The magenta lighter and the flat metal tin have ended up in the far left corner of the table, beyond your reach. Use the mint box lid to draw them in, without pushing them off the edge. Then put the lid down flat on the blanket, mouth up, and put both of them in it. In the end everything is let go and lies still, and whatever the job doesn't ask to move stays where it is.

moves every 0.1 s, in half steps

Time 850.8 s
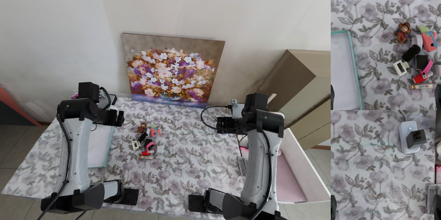C551 R575632331504589546600499493098 L442633341507588547599499488098

L489518489500484498495
L480534475500466496495
L471546464502452496491
L465538462508444497493
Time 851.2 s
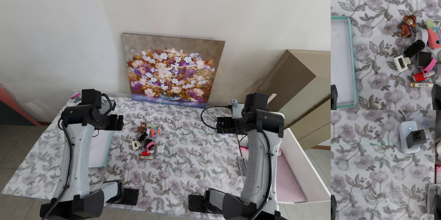C551 R575632331504589546600499493098 L440641336503590544600496501090

L462534467510440497491
L458538471510438497494
L456540473508436495491
L456542471508436495493
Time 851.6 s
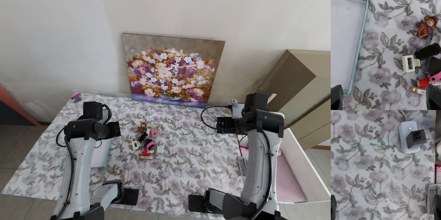C551 R575632331504589546600499493098 L435649330492590544596495529079

L456540469510436497490
L458540467510436497494
L458540467508436497491
L458542467508436497494
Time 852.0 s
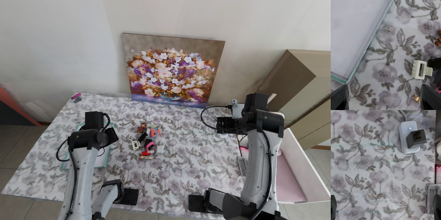C551 R575632331504589546600499493098 L430657325482589541583492555068

L458544467506436498491
L457544463506436498493
L455542463508436499490
L457544461508436499494
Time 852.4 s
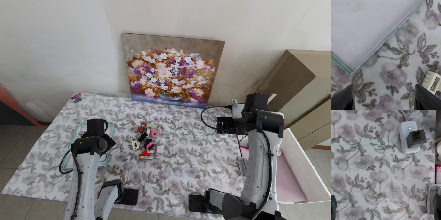C551 R575632331504589546600499493098 L425666319473590534564490577057

L457546461506436500491
L459544461506436500494
L459546461504436500491
L459546459506438500494
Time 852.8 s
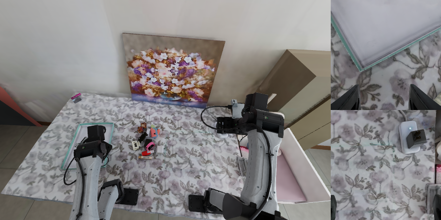C551 R575632331504589546600499493098 L419674314466591525538489592047

L461542461504440502490
L465536464504448502493
L472528470504456502500
L478516477502468504500
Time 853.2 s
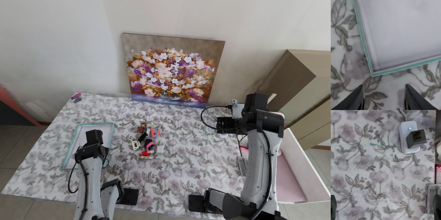C551 R575632331504589546600499493098 L415681309463591517514487598039

L481514481502474504494
L483512481500478504494
L482516477500478502500
L484516477498480502500
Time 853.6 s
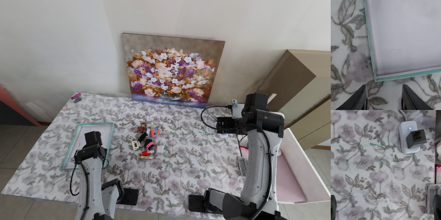C551 R575632331504589546600499493098 L413683307461591515505486599034

L486514479498480502500
L489514481498482502500
L486514479498480502500
L489512481496484502500
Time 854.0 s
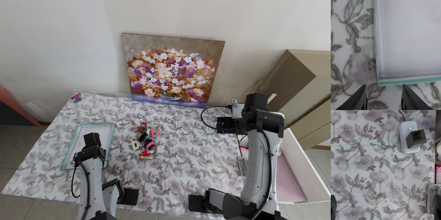C551 R575632331504589546600499493098 L411685306461591513497485599034

L491506485496490504500
L493504486496494504500
L495504486494494504500
L495504486494496502500
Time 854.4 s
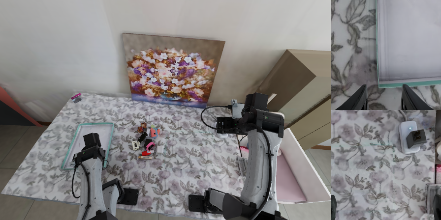C551 R575632331504589546600499493098 L411685306460591513495484599034

L495502486494496502500
L497502488496498502500
L499504490
L499504490
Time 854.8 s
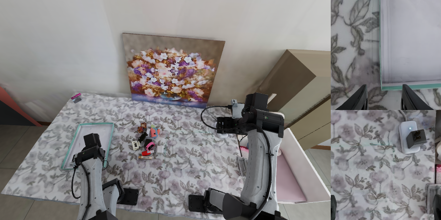C551 R575632331504589546600499493098 L410685305459591511494485599034

L500500494
hold
hold
hold
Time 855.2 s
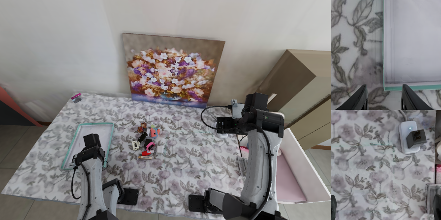C551 R575632331504589546600499493098 L410685304459591510493486599034

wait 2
L486524503498500500500
L470550504
L468556506496502500500
L467558516500508500495
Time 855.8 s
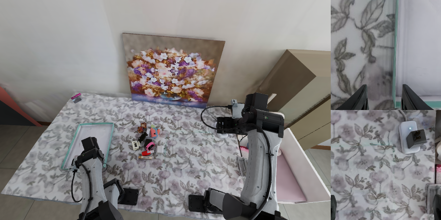C551 R575632331504589546600499493098 L407693301460591504490491599033

L464556529506510502495
L464558529508508501500
L468552532510510501500
L500500500500500500500
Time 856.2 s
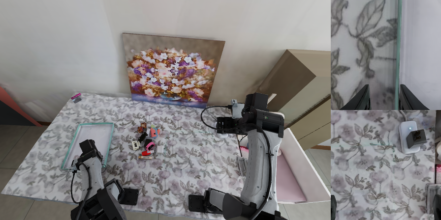C551 R575632331504589546600499493098 L403699302459591503490492599029

L500500500
L508488497
L502488504
L500490506
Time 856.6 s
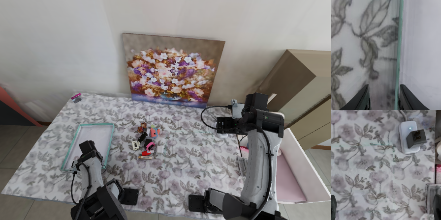C551 R575632331504589546600499493098 L403700300460592502489494599029

L499490508
L497498514504504502487
L497504520508506501487
L500512524508506501505
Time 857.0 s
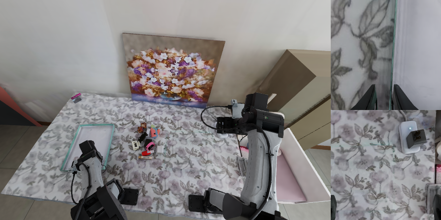C551 R575632331504589546600499493098 L403700301460591502489493599019

L500520526508508499511
L502522522506508498507
L501520518506506498500
L501514516506506498473
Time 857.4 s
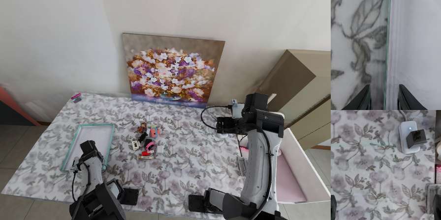C551 R575632331504589546600499493098 L402702302459591504490491599019

L503512514506506498473
L505510512504506496490
L505510508502504496500
L507510508502504496500
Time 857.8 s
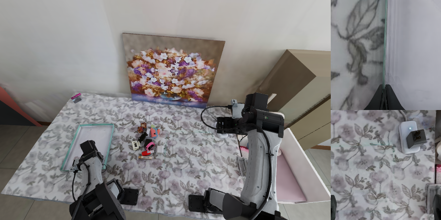C551 R575632331504589546600499493098 L402702303459591505491490599003

L507510508502504496500
L505488508502504496499
L503466508
L497440512
L493418515
L483400521
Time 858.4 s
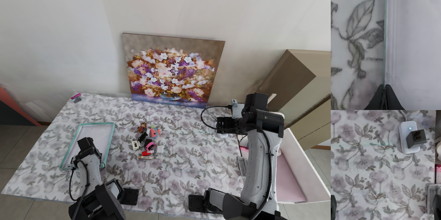C551 R575632331504589546600499493098 L402695305461592505493491599002

L476388528
L470384530
L468386528
L479420516
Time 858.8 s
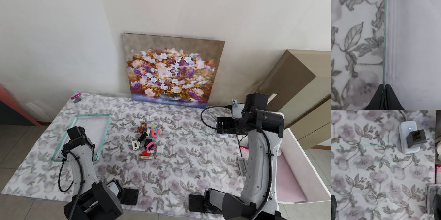C551 R575632331504589546600499493098 L398679310461592506494491599002

L488454505
L498478496
L496482498
L490480505506498506499
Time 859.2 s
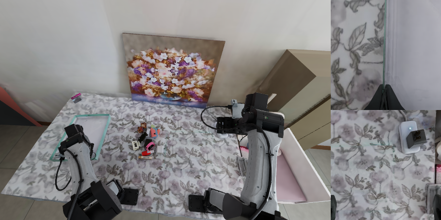C551 R575632331504589546600499493098 L399677309463593504494493600002

L489478509508498505499
L489478511509498507499
L491480511508498505499
L494488506506498506499
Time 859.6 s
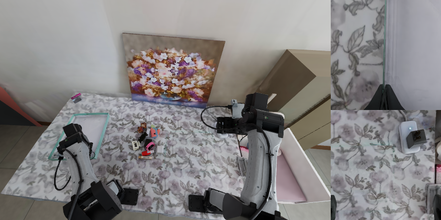C551 R575632331504589546600499493098 L398675310462592505494492599002

L496492504
L496494504
L496496502
hold
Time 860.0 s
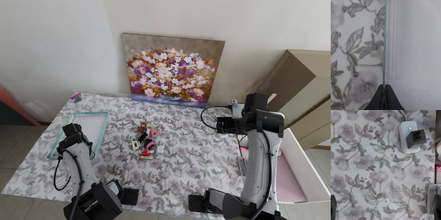C551 R575632331504589546600499493098 L397675310461592507494490599002

hold
hold
hold
hold
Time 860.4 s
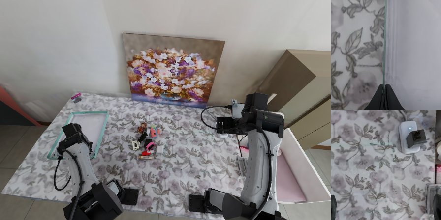C551 R575632331504589546600499493098 L397674310460592507494489599002

hold
L489468513491506513499
L476436528484512525499
L465408537479518538499
L461404537473518540499
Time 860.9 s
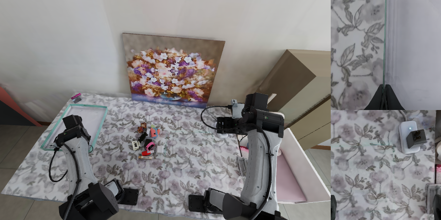C551 R575632331504589546600499493098 L393663317449586509501490599002

L460410525467518542499
L459412521461518543499
L460412523459518545499
L458410525459518545499
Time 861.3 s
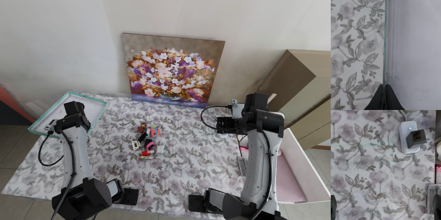C551 R575632331504589546600499493098 L387648323433574506511502599002

L456414529461518547499
L454416529461518547499
L454420535461518549499
L451418546464520551499
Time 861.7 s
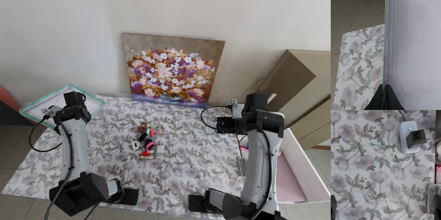C551 R575632331504589546600499493098 L381635328419559504519520596002

L450420554466520551499
L448422558468520550499
L448424564470518552499
L449424568472518552499
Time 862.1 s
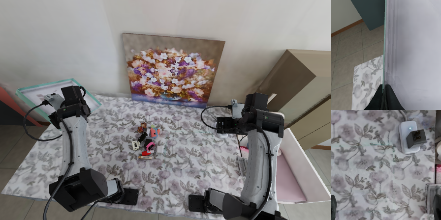C551 R575632331504589546600499493098 L374624336409540507523537590002

L449432568472518552499
L449440570472518550499
L447448572472520550499
L447446574473520550499
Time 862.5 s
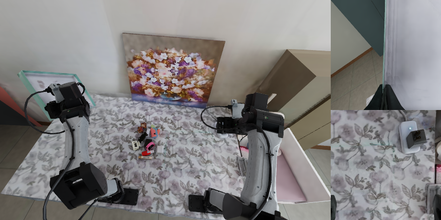C551 R575632331504589546600499493098 L367616345403520513522555580002

L445450572478520552499
L449452576480524552499
L454458580480526552499
L456462579480528552499
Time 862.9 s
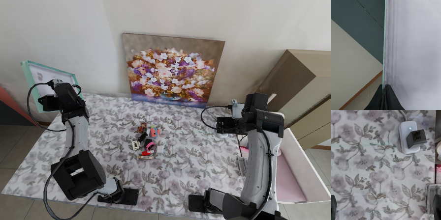C551 R575632331504589546600499493098 L358611353402501520515569570002

L460468581480530552499
L462474579480530554499
L464480581480532554499
L466484581480532554499
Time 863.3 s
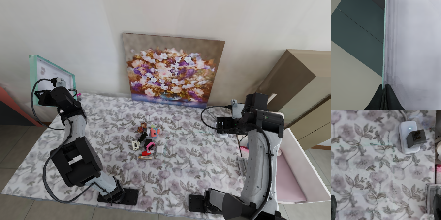C551 R575632331504589546600499493098 L350610363406485531507580560002

L470488580480534554499
L472488580480534556499
L474484580482534557499
L476484580484534559499
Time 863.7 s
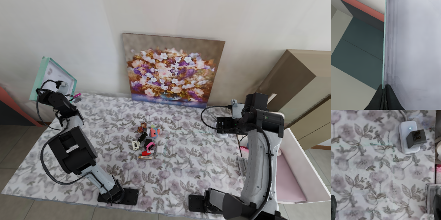C551 R575632331504589546600499493098 L342615374415473546498588547002

L477492578486534559499
L479504576484534559499
L494500557489528547499
L496510552489526545499
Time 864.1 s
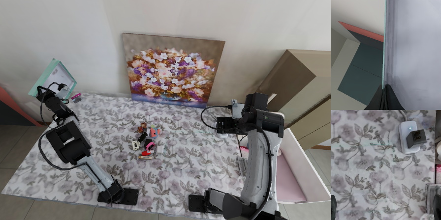C551 R575632331504589546600499493098 L335620384428463558486591540002

L496514554489526545499
L496510550493522543499
L487532549489520541499
L487542547487520539499
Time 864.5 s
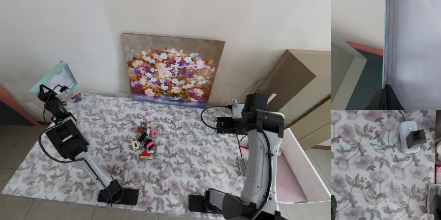C551 R575632331504589546600499493098 L331624392440456567475590537002

L487540547487520539499
L496530532490514531499
L502524528492514527499
L504518524494512527499
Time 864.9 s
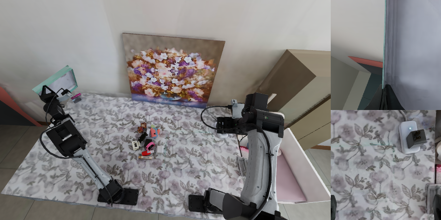C551 R575632331504589546600499493098 L329629398450454574468589533002

L502516524496512526499
L497524518494508523499
L495530514493506519499
L497530514493506517499
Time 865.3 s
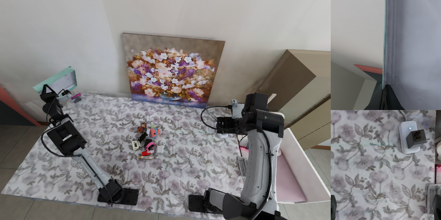C551 R575632331504589546600499493098 L328630401457452576463587533002

L497528514495506514499
L497528514495506514499
L495532514495506512499
L497530510495504510499
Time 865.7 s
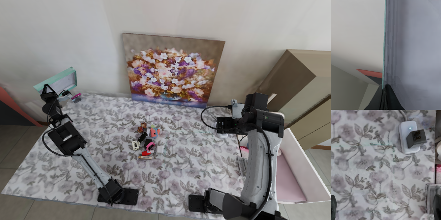C551 R575632331504589546600499493098 L327631402461451578460585534002

L496528506495502508499
L498526504494500506499
L498522504496500506499
L498522504496500504499
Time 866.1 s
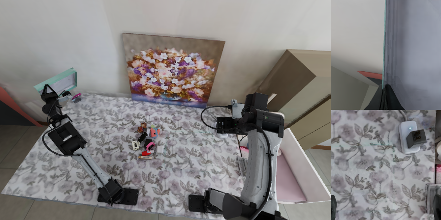C551 R575632331504589546600499493098 L327632403462451578459585533002

L498522504
L498522502
L498514500
L500504498
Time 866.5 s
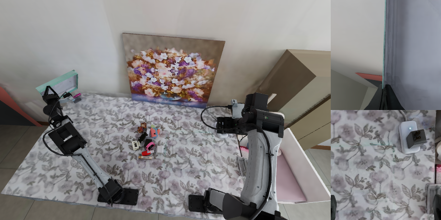C551 R575632331504589546600499493098 L326636403462453580458586531002

L502494498
L504490498
L504490498
L502494500
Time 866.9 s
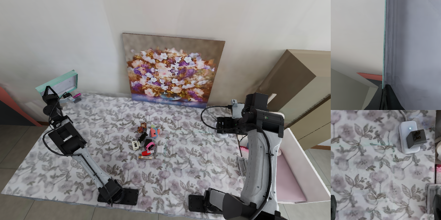C551 R575632331504589546600499493098 L327635403463452579457585532002

L502496500
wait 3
L496514506
L493530513
L489544517498498496499
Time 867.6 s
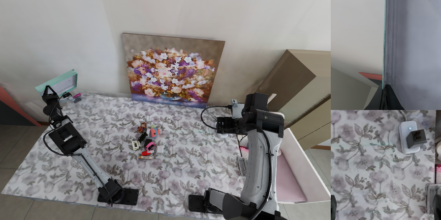C551 R575632331504589546600499493098 L326635403463450578456584533002

L487560519496498494499
L487562517493498492499
L487554513495498492499
L495540508495498492499
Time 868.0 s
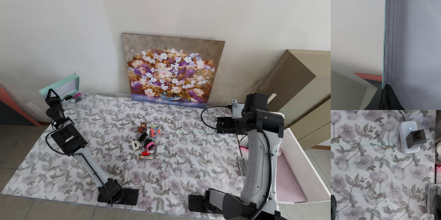C551 R575632331504589546600499493098 L325643405462453580458585531002

L500530506495498492499
L516518501493496488499
L530516498491496485499
L548500495489496483499
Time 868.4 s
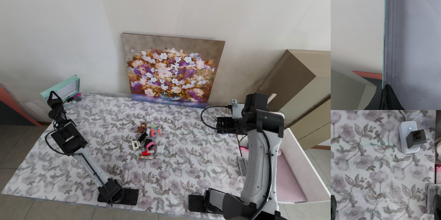C551 R575632331504589546600499493098 L326646403459454579459586529002

L558490500485500481499
L566490497485502481499
L570492495485502481499
L573496487485502481499
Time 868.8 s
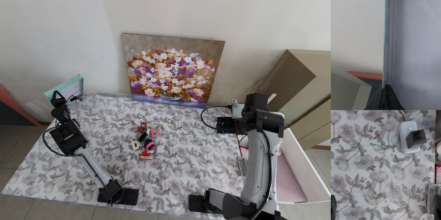C551 R575632331504589546600499493098 L336643400456460581464590525003

L575496481485502481499
L576498472487504481499
L578500468487504481499
L580502462487504481499
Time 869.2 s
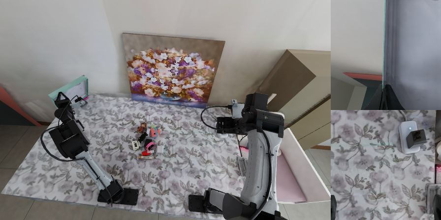C551 R575632331504589546600499493098 L347640395455466582469593521003

L581504460487504481499
L581506458489504481499
L581508458489504483499
L581510456489504483499
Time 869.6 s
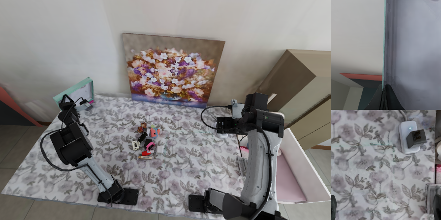C551 R575632331504589546600499493098 L358638387454471584473595518003

L581512456489506485499
L581516454491506485499
L581518454491506485499
L581520452491504487499
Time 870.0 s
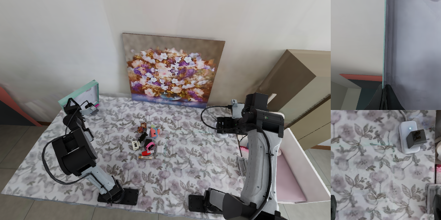C551 R575632331504589546600499493098 L370637379454473585476596517003

L581520452491506487499
L581520452493504488499
L579522452493504488499
L579524452493504490499
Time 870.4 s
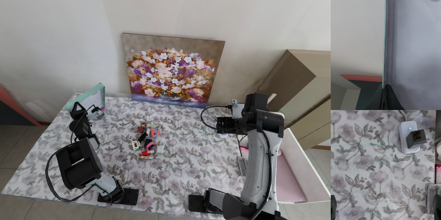C551 R575632331504589546600499493098 L382636371455475586478596517002

L579524452493504492499
L579524450493504492499
L577524450494502494499
L569524453496502496499
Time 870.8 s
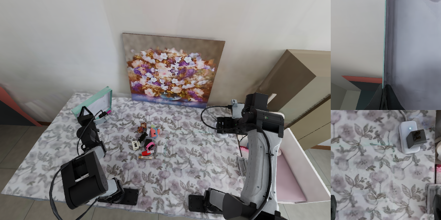C551 R575632331504589546600499493098 L395636364458474587479596518002

L559522456
L549518458498498500499
L545514459
L543512461498498502499
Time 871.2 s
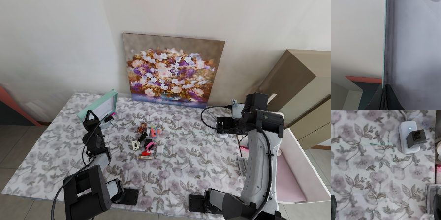C551 R575632331504589546600499493098 L403637358458473587478596519002

L541510461500498504499
L532496468503498508499
L522482474505498510499
L520464476509498513499
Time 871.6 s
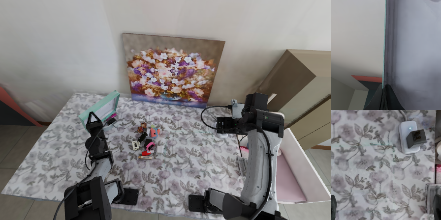C551 R575632331504589546600499493098 L408634354459469586474594522002

L524456474511500515499
L528452476511500517499
L530446476513500517499
L523462482509500511499
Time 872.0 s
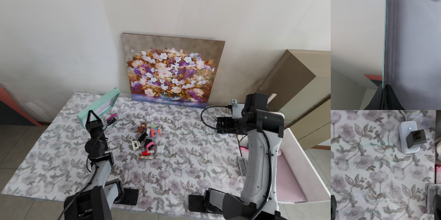C551 R575632331504589546600499493098 L411626351462460584466590527002

L513478489507500508499
L506488494
L506492496
L506492496
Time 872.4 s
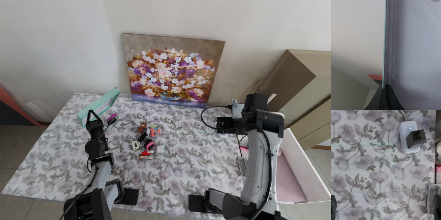C551 R575632331504589546600499493098 L412625350463459583465589528002

L506490496
L506492496
L504492496
L504492496
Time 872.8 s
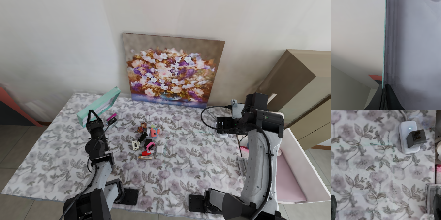C551 R575632331504589546600499493098 L412625350463458583464589529002

L502494496
L502496496
hold
hold
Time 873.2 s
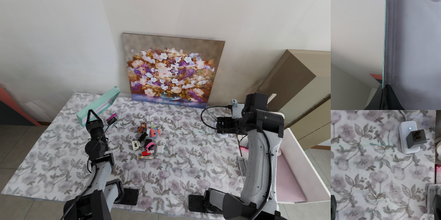C551 R575632331504589546600499493098 L412623350463457582464588530002

L500504502
L500504502
L500504502
L500504502
L500504502
L500504502
hold
L492494499493500492499
L484484497491498487499
L477472494488498479499
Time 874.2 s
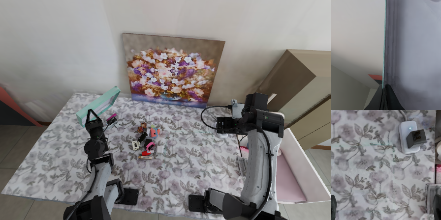C551 R575632331504589546600499493098 L413621349463458583466589529002

L474470496488498473499
L466482498482496467499
L462498503475496464499
L458502503471496462499
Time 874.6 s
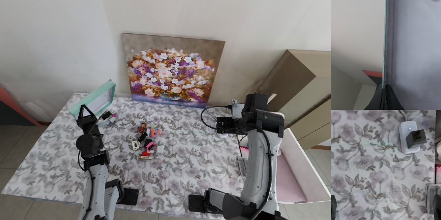C551 R575632331504589546600499493098 L409612347458464583475593527002

L458502501471496460499
L460498499473496458499
L464496497473498458499
L461498493473498454499
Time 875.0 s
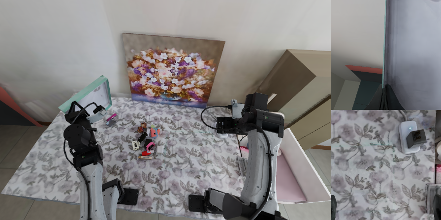C551 R575632331504589546600499493098 L403605345450478584489598518002

L459502493472498452499
L458516495470500448499
L456530495468502444499
L453546493466502438499
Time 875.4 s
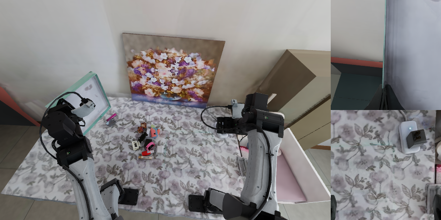C551 R575632331504589546600499493098 L395600342443496582507599509002

L453556489467502436499
L455574487467502434499
L457586485469504432499
L457600483471504432499
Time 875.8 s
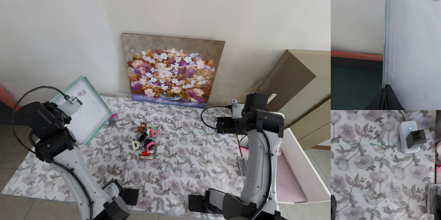C551 R575632331504589546600499493098 L384605339442522578531595497002

L459604483473504432499
L481586489480506447499
L485580489482506447499
L481578485484504447499
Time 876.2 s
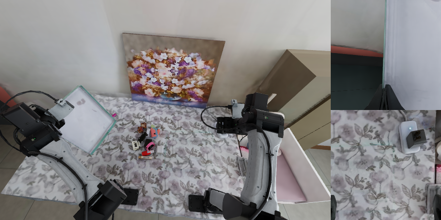C551 R575632331504589546600499493098 L377616337448543574551585488002

L483562485489502455499
L479576485486502451499
L483584485484504447499
L487572485487504453499
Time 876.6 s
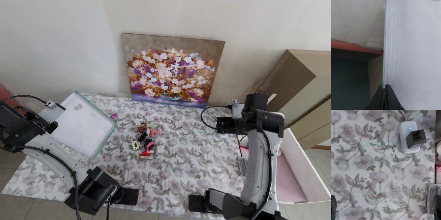C551 R575632331504589546600499493098 L370624334453556569565574484002

L487582485484502451499
L493590482484502449499
L495584484486502451499
L493594482486502451499
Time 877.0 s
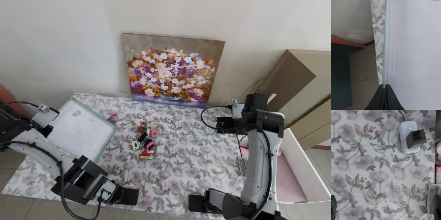C551 R575632331504589546600499493098 L363635332461568562576561480002

L497596482488502449499
L499592484488502451499
L501596484490502449499
L505598486490500449499
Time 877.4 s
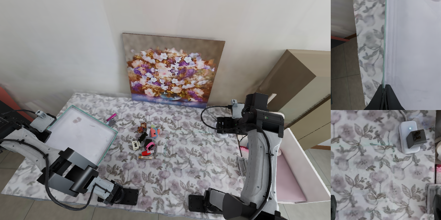C551 R575632331504589546600499493098 L358648329471578556585548478002

L511590485492500450499
L511592485492500450499
L513594485492500450499
L515588485493498452499
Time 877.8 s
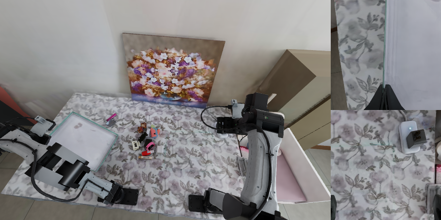C551 R575632331504589546600499493098 L353660328481584550591535477002

L517592485492498450499
L517592483492498448499
L517586483492498450499
L519592479490496449499
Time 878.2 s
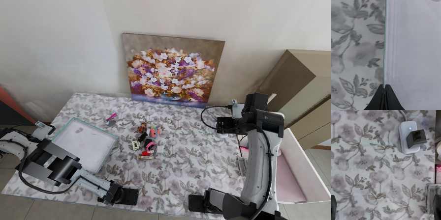C551 R575632331504589546600499493098 L349673327490588546595523477002

L523594478490496447499
L527586478490496449499
L526590476488494447499
L526590474488494447499
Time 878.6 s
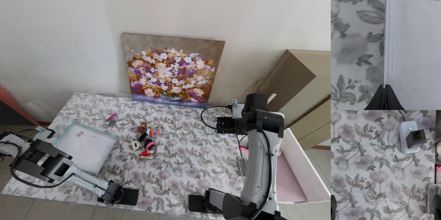C551 R575632331504589546600499493098 L346684326501591542597509478002

L526588476488494449499
L532570476491496457499
L536558475491496463499
L537550479492498467499
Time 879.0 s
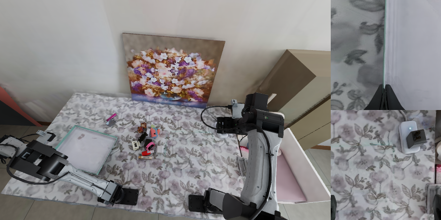C551 R575632331504589546600499493098 L344692325510592539598499480002

L535552481492498469499
L535554481492498469499
L537548479494498470499
L535542479494498472499
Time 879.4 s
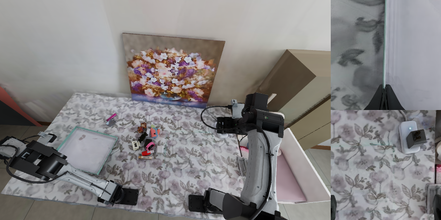C551 R575632331504589546600499493098 L344697325513592538598495480003

L535540481494498474499
L535542481494498476499
L535544481494498476499
L535546481494498476499
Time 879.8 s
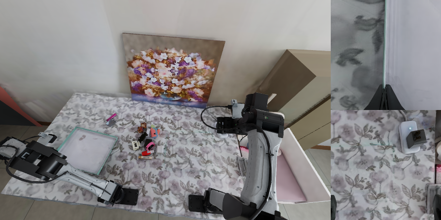C551 R575632331504589546600499493098 L344698325513591538598494480003

L535546481494498476499
L535544481494498476499
L537542481494498476499
L537540481494498476499
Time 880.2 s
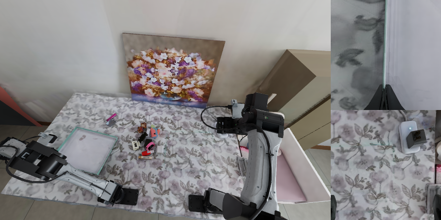C551 R575632331504589546600499493098 L344698325514591538598494480003

L537540481494498476499
L537540479494498476499
L535534481494500478499
L527520486495500484499
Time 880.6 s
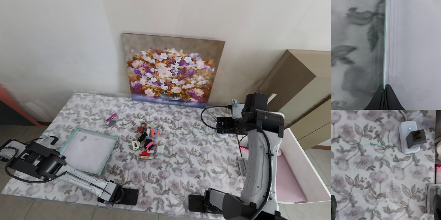C551 R575632331504589546600499493098 L345702324517591538598490481003

L525512490495502488499
L523510490495502488499
L523510490495502488499
L523510490495502488499
L523510490495500488499
L521510490495500490499
L521510490495500490499
L521510490495500490499
L521510490495500490499
L521510490495500490499
L521510490495500490499
L521510490495500490499
L521510490495500490499
L521510490495500490499
L521510490495500490499
L521510490495500490540
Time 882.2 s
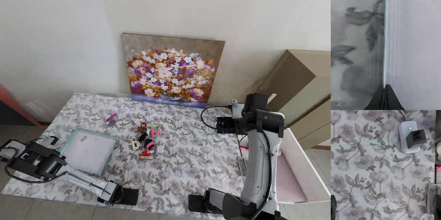C551 R575632331504589546600499493098 L346702323518591538598489481009

L521510490495500490540
L514504495497500492527
L488484507
L483478509505498508500
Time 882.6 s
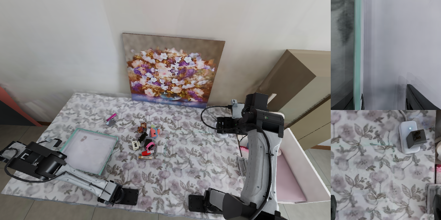C551 R575632331504589546600499493098 L351705321525591534596480481042

L481478509505498510500
L483482509505498508500
L482454503505498508500
L482428497504498506500
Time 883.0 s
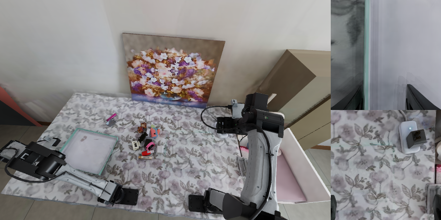C551 R575632331504589546600499493098 L348703322523591535597483481042

L496408502500494504500
L517402507498488500500
L546422527492480499500
L559432544490472501500
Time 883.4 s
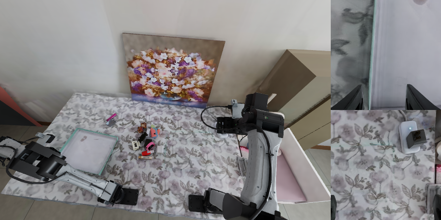C551 R575632331504589546600499493098 L350692322521591535598483487042

L566448557488470503500
L563466568486466503500
L553478566486462505500
L544484559486460507500
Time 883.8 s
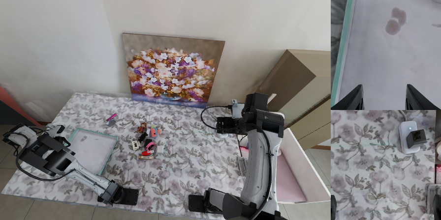C551 R575632331504589546600499493098 L362688333519594530598480501042

L544484559489458509509
L545484563489456509509
L542484561489458511505
L543488563489458511509
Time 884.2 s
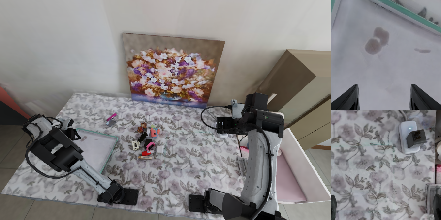C551 R575632331504589546600499493098 L372688342514596524596481519052

L547492563489456509509
L544494559491458509505
L546494559491458511510
L546494561491456511510
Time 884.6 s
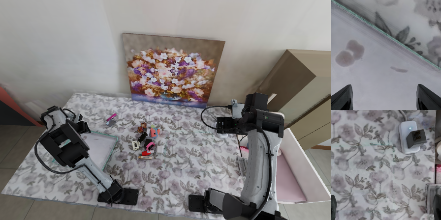C551 R575632331504589546600499493098 L381689352511598517592483536065

L544494557491458511506
L546496561491456511510
L545498563491456511510
L541500565491458509505
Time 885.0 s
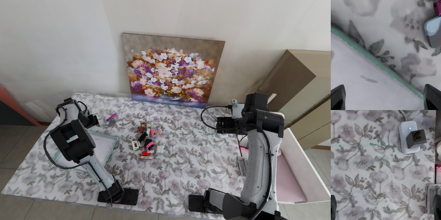C551 R575632331504589546600499493098 L391688362505599514585488551076

L545512563488456507510
L546520557484456505510
L546520551484458503506
L531514536488468505500
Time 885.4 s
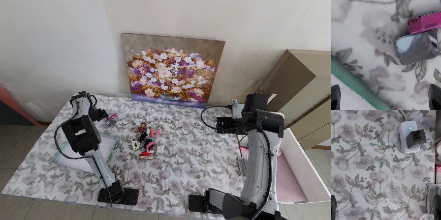C551 R575632331504589546600499493098 L399690372504600509576492565086

L524510526490472505510
L520510521490474505510
L518510525490478505505
L522512523490482505500
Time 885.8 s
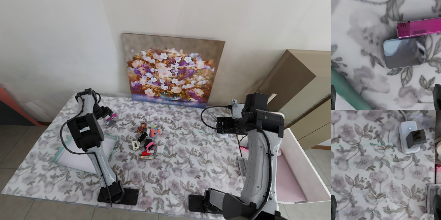C551 R575632331504589546600499493098 L403691376503600505568494573095

L519512517492484505500
L515512513492486505500
L511510513494488506500
L511510515494490506500
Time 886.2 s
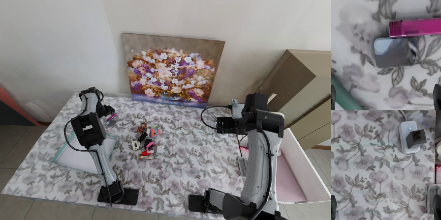C551 R575632331504589546600499493098 L405691378503600503564496577095

L513512513494490506500
L511510513494492504500
L507510508496494504500
L500510504496496506500
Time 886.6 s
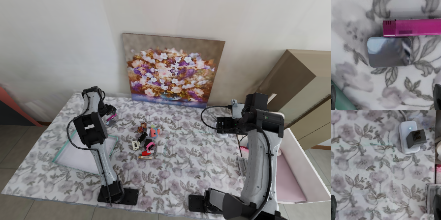C551 R575632331504589546600499493098 L407691380503600502561497579095

L500510502496498506500
L500510502496498506500
L500510502498498506500
L500508504
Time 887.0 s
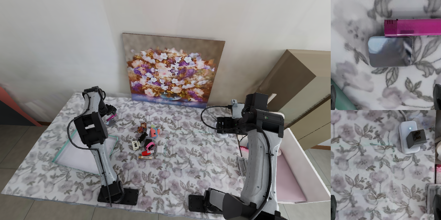C551 R575632331504589546600499493098 L407692380502600501560498580095

L498508504
L498508502
L498506500
L500506500
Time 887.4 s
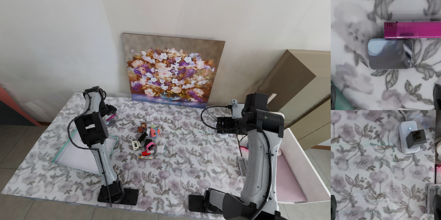C551 R575632331504589546600499493098 L407692380500600501560499580095

hold
hold
hold
hold
L496522504496502498500
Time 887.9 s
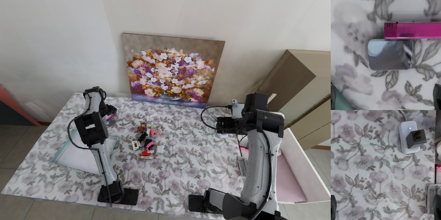C551 R575632331504589546600499493098 L407693380500600501560499580095

L495542512
L491554517496504498500
L490548523
L490530523
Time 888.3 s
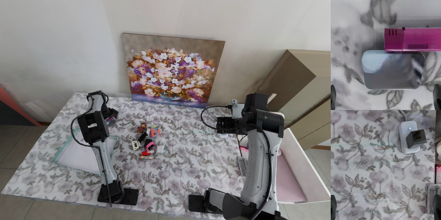C551 R575632331504589546600499493098 L407703381502600495560503580095

L490516525506504504500
L489510521506504504500
L491514519504504502500
L493508515504504502495
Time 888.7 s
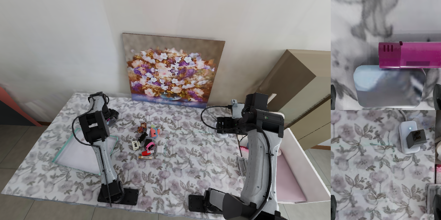C551 R575632331504589546600499493098 L406707382501600496560503580094

L493498513504504502495
L495494510504504502492
L495492508504504502492
L495494508504504502492
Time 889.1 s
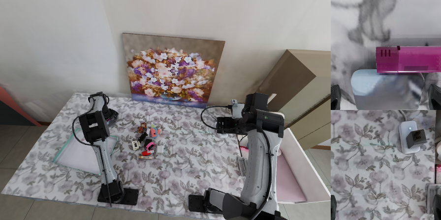C551 R575632331504589546600499493098 L406707383501600497560502580084

L495494508504504502492
L496494506502502502492
L496494504502502500492
L498494504502500500492
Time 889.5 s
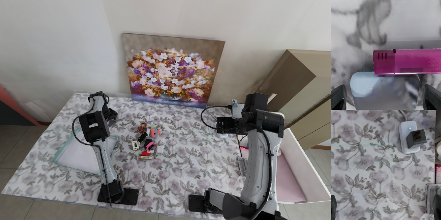C551 R575632331504589546600499493098 L405707384500600498562501579073

L500496500500500500492
L500498498500500500492
L500498498500500500492
L500498498500500500492
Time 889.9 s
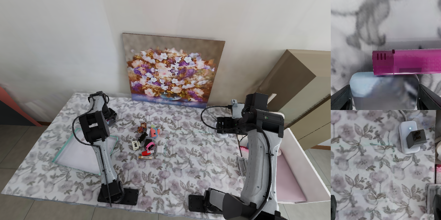C551 R575632331504589546600499493098 L405707384500600498562501579062

L500498498500500500492
L500500498500500500492
L500500498500500500495
L500500498500500500495
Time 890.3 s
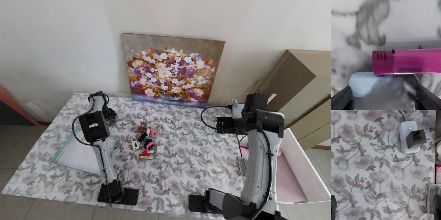C551 R575632331504589546600499493098 L405707384500600498562501579060

L501468492500500500506
L505438486
L507410479
L506384477
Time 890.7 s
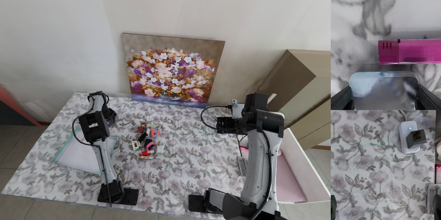C551 R575632331504589546600499493098 L406704382501600495562503578060

L505394486
L503416490506498502500
L503446492
L502466494
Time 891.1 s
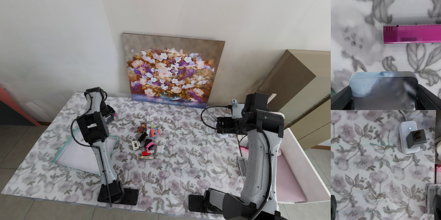C551 R575632331504589546600499493098 L406696381501600496562502578060

L502470496
L500470498
L500470502
L498472502506500502500
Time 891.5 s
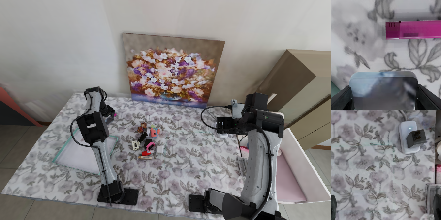C551 R575632331504589546600499493098 L407694380501600496562503578060

L498480504
L500492502
hold
L500506500
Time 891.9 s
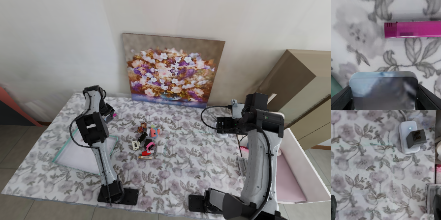C551 R575632331504589546600499493098 L406691380500600498562501579060

L500506500
L500506500
L502506500
L500506500
L500506500
L500506500
L502504500
L502504500
L480504477500508500500
L461502455500518500500
L452496443500524500500
L436482444506528502500
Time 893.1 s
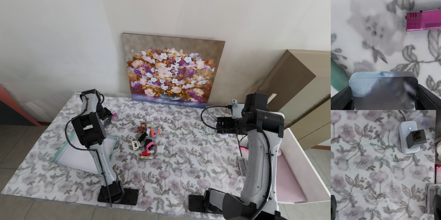C551 R575632331504589546600499493098 L403693372502600495567503574060

L432480447510532503500
L442484448508534503500
L442488448508536501500
L440490448506538502500
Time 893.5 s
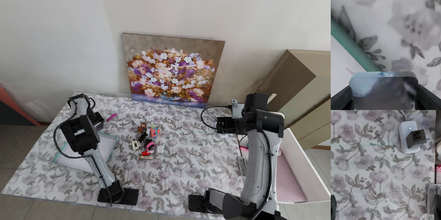C551 R575632331504589546600499493098 L393692362501600497576501565060

L442492448506536502500
L442492446506536502500
L442492444506538504500
L444490448506536504500
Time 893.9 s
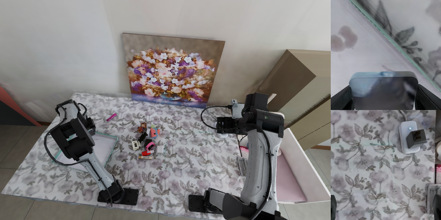C551 R575632331504589546600499493098 L384692352501600498584500554060

L446508450504536504500
L453522457504534502500
L464528467504528502500
L475534484504520502500
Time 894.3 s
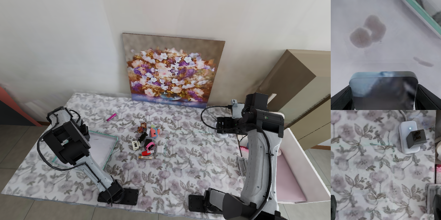C551 R575632331504589546600499493098 L378696343501600497590500543060

L484532499504514504500
L491532509504510504500
L491530509504506504500
L492528507
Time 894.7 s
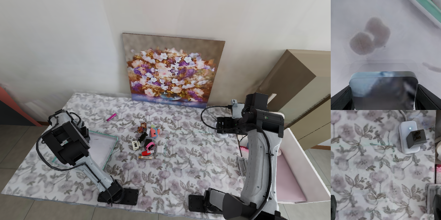C551 R575632331504589546600499493098 L377700343500600499592501540060

L494526504
L494526504
L496526504
L496530502
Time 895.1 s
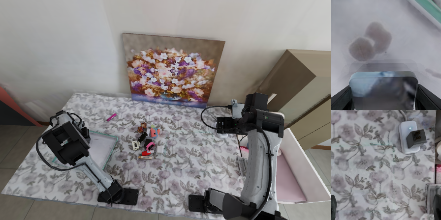C551 R575632331504589546600499493098 L376702344498600500592501539060

L498532500
L498528500
L498524500
L500522500498502496524
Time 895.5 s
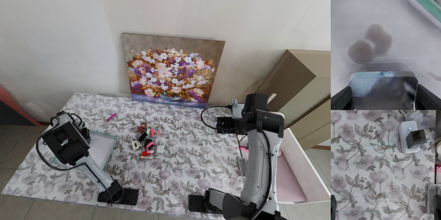C551 R575632331504589546600499493098 L376702344498600501592502539064

L500522498498502496524
L502522498496502496514
L502520498
L502516498
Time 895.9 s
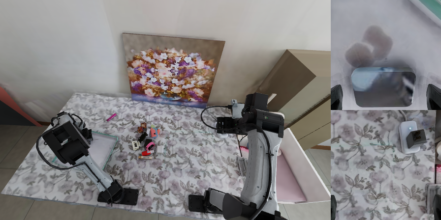C551 R575632331504589546600499493098 L376705344499600500592501538082

L500508498
hold
hold
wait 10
L500454502
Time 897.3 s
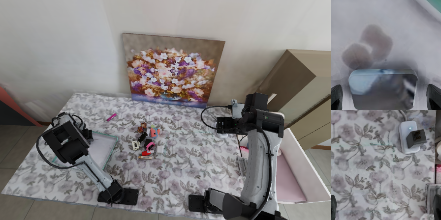C551 R575632331504589546600499493098 L376705343500600499592501538082

L502408502502502500500
L516392523504514500500
L535394538506528500500
L554420552506540498500
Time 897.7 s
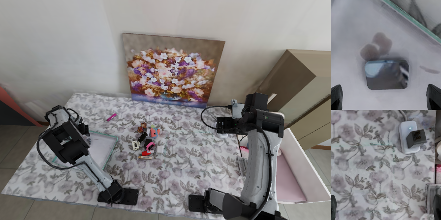C551 R575632331504589546600499493098 L375693347498600501594502533082

L569442563506550496500
L573462573508554493500
L567480573508554493500
L563500572506554494494
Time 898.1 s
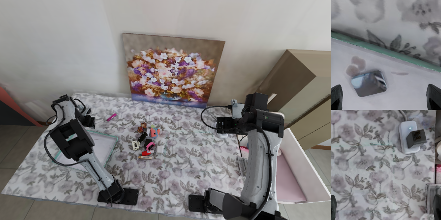C551 R575632331504589546600499493098 L383685359498600507600502508081

L561516572505554492494
L563522574505556492493
L562520578508556493495
L562518580508556493493
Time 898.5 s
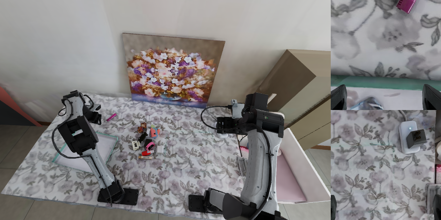C551 R575632331504589546600499493098 L390688370501600509598501482073

L564520580508556493495
L561520574508552493493
L559520562506546494495
L552516550506540494500
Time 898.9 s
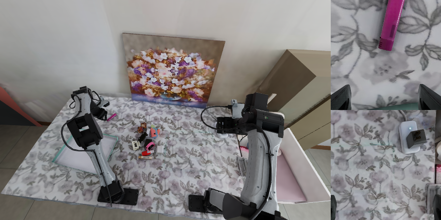C551 R575632331504589546600499493098 L396690381504599512591502459065

L538512533504528494500
L536510528502524494495
L534510526502522494495
L536512526502522494500
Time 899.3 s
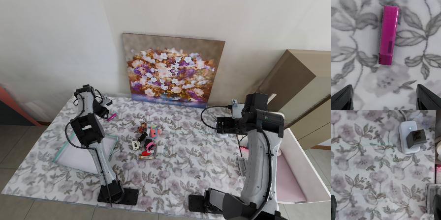C551 R575632331504589546600499493098 L398691386505599513586503449061

L538514523501520492500
L535512520499518492500
L534512522502516494500
L533512520500516494500
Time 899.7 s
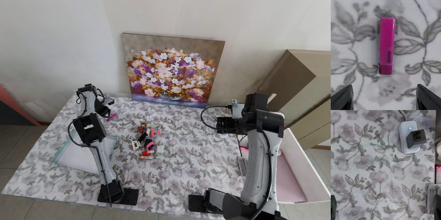C551 R575632331504589546600499493098 L400691388506599514583503444061

L535512518500516494500
L531510516499512492500
L529510508499510492500
L524510504499506492500
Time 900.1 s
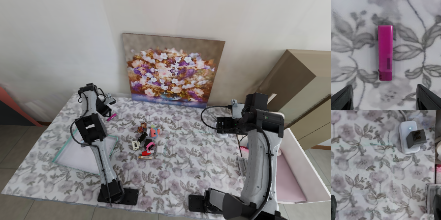C551 R575632331504589546600499493098 L401692390507599514580503440061

L524510504500506494500
L522510504500504494500
L522510502500504494500
L520510503500504494500
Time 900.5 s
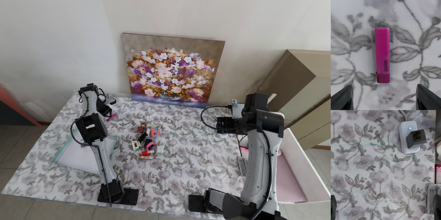C551 R575632331504589546600499493098 L403692390508599513580501439061

L516506503
L508500503
hold
hold
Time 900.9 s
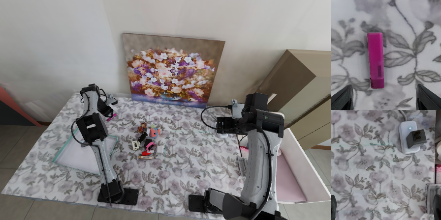C551 R575632331504589546600499493098 L405693390510599513579500439061

hold
L498498500
hold
L498496500
L498496500
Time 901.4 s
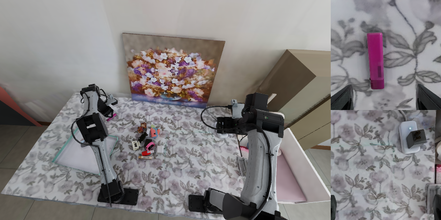C551 R575632331504589546600499493098 L405693390510599513579500439061

L498496500
L498496500
L498496500
L494516506
L493538513498498500500
L491554517
L491568517
L493562515
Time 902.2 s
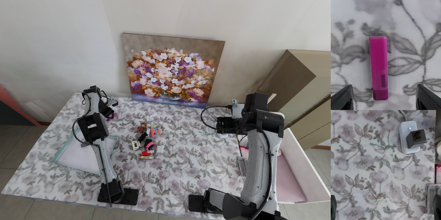C551 R575632331504589546600499493098 L404699392511599512579499439061

L493548513
L493540511
L495542508
L496540504496498500495
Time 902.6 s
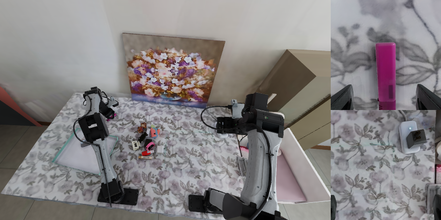C551 R575632331504589546600499493098 L403702394510599514579501439060

L498536500494498500495
L498528498494498500492
L500522498494498500492
L498520498496498500492
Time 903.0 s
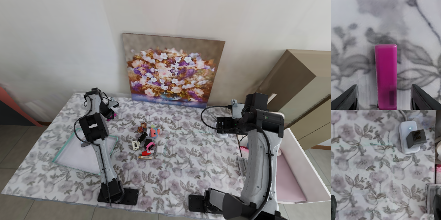C551 R575632331504589546600499493098 L403705394510599513579500439050

L498516500496498500492
L498512500498498500492
L498508500498498500492
L498502498498498502492
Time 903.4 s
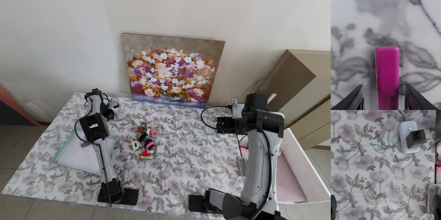C551 R575632331504589546600499493098 L403706394511599512579499439039

L498500500500498502492
L498500500500498502492
L500500500500500500492
L502500498498500500492
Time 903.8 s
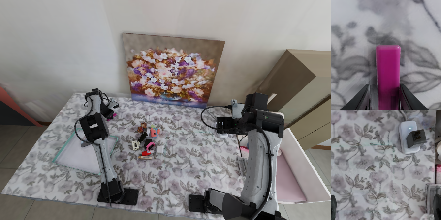C551 R575632331504589546600499493098 L403706394510599512580499439028

L502500498498500500492
L500500500500500500492
L500500500500500500492
L500500500500500500492
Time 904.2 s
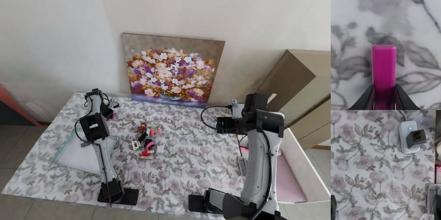C551 R575632331504589546600499493098 L403706394510599512580500439020

L500500500500500500495
L500500500500500500495
L503470492500500500506
L505440486
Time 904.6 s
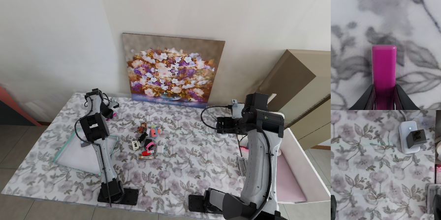C551 R575632331504589546600499493098 L403706393510599511580499439020

L507412479
L508386477
L507402481
L507428481
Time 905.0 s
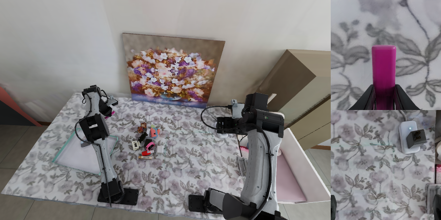C551 R575632331504589546600499493098 L404698392510599511580498439020

L505448484
L503454490
L502454494
L502454496506500502500
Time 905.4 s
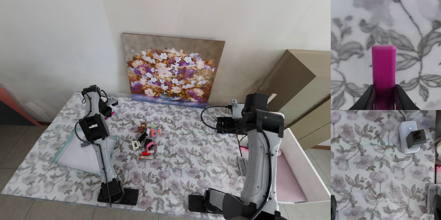C551 R575632331504589546600499493098 L404697390511599509580497440020

L500456498508500501500
L500468500506500502500
L500486500
L500508498
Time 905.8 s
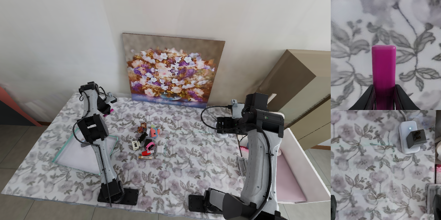C551 R575632331504589546600499493098 L404689391509599513580501439020

L500516498
L500516498
L500516500
L500516500
L500516500
L500514500
L500514500
L500514500
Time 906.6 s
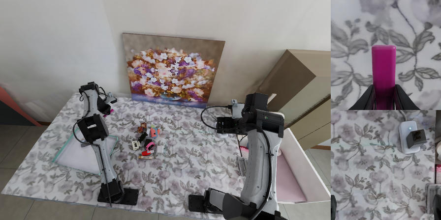C551 R575632331504589546600499493098 L404690390509599512580500439020

L500512500
L500506500
hold
hold
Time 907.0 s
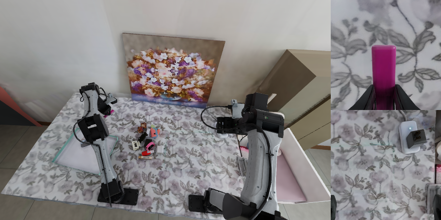C551 R575632331504589546600499493098 L404691390510599511580499439020

hold
hold
hold
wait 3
L500496472502496500500
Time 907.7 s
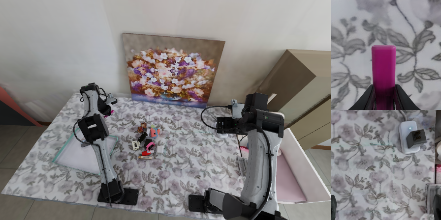C551 R575632331504589546600499493098 L405693390510599510580498439020

L498496442502492500500
L496480422506490502500
L482446469521490509500
L472436478527488512500
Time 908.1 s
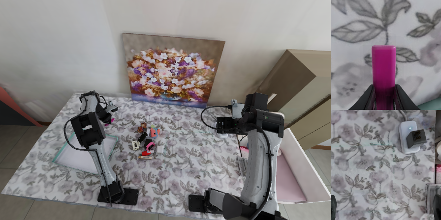C551 R575632331504589546600499493098 L407696376512599505581493442020

L477452466523488510500
L485468433512486505500
L485468457512488505500
L481464461515488507500
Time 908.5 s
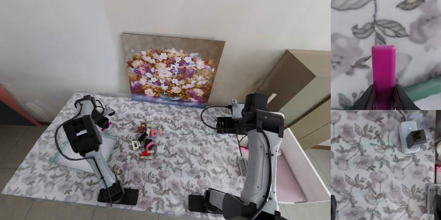C551 R575632331504589546600499493098 L406695366511599508584495446020

L484466451515488507500
L489470429510486505500
L484466451510488505500
L483466455513488507500
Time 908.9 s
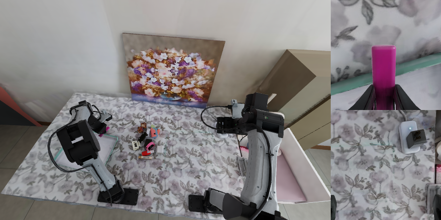C551 R575632331504589546600499493098 L405694355510599510587496451020

L488472447510490505500
L490476422508488505500
L488472449508490505500
L489482453510492505500
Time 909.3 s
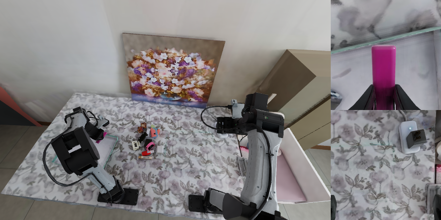C551 R575632331504589546600499493098 L404693345509599512590497457020

L490498451508492505500
L492508438506492504500
L489514461508496505500
L487518491511500507500
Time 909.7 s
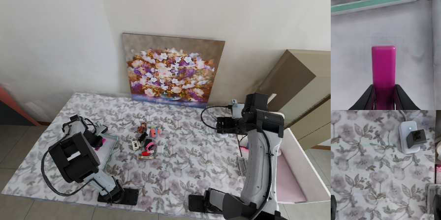C551 R575632331504589546600499493098 L405697335509599511592496462020

L488522507511502507500
L489518511511502507500
L489516511508502505500
L491512509506500504500
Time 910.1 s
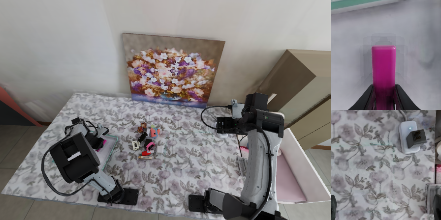C551 R575632331504589546600499493098 L404701335507599514592499461020

L490512507
L492514505
L494518502
L494518502
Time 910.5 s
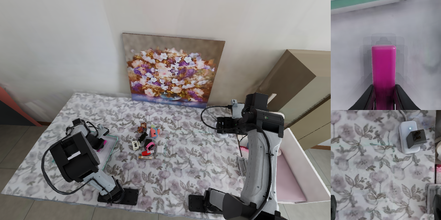C551 R575632331504589546600499493098 L404703336507599515592499461020

L494514502
L494508502
L494502502
L496502500502500502525
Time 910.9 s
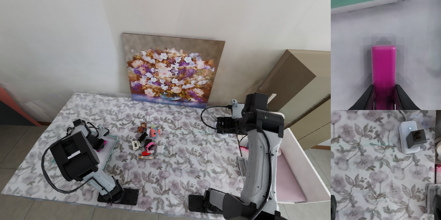C551 R575632331504589546600499493098 L404705336506599515592500461024

L496502500500500502525
L498500498500500500515
hold
hold
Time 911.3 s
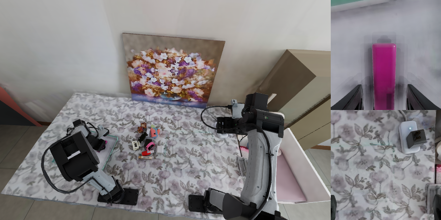C551 R575632331504589546600499493098 L403705336506599515592500461043

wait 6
L498498502
L498498504
L498498504
L498498502
hold
hold
hold
L504460494
L511420483
L516386475
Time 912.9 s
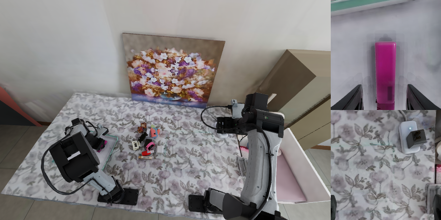C551 R575632331504589546600499493098 L403700336506599516592501461043

L522364466
L527366456
L534376447494500494500
L531420454491500493500
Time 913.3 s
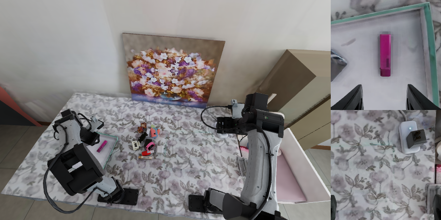C551 R575632331504589546600499493098 L404678334503598520592505461043

L527460462491500493500
L522490470492500495500
L514498477494500496500
L509496485
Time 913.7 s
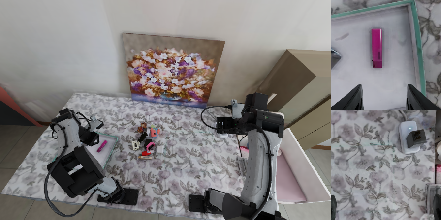C551 R575632331504589546600499493098 L406676331506598516592501461043

L507496487
L505496490
L503496492
L504500494
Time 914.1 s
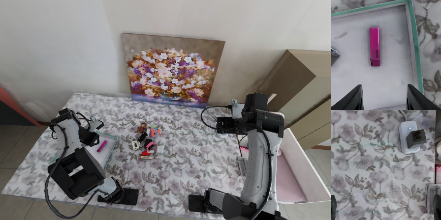C551 R575632331504589546600499493098 L407674330506598517592501461043

L502504496
L500506498
hold
hold
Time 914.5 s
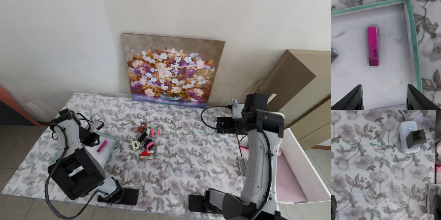C551 R575632331504589546600499493098 L407675330506599516592501461043

hold
hold
hold
hold
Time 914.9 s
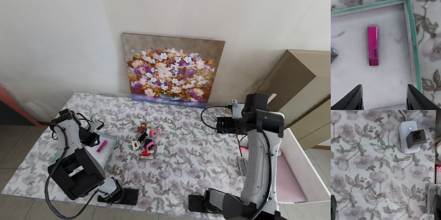C551 R575632331504589546600499493098 L407675330506599516592501461043

hold
hold
hold
hold
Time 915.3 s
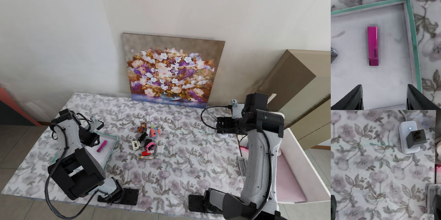C551 R575632331504589546600499493098 L407675330506599516592501461043

hold
hold
hold
hold
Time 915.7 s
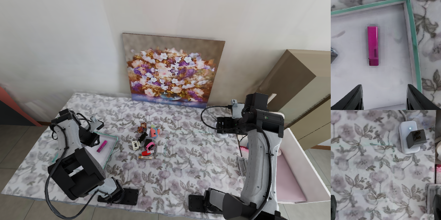C551 R575632331504589546600499493098 L407675330506599516592501461043

done
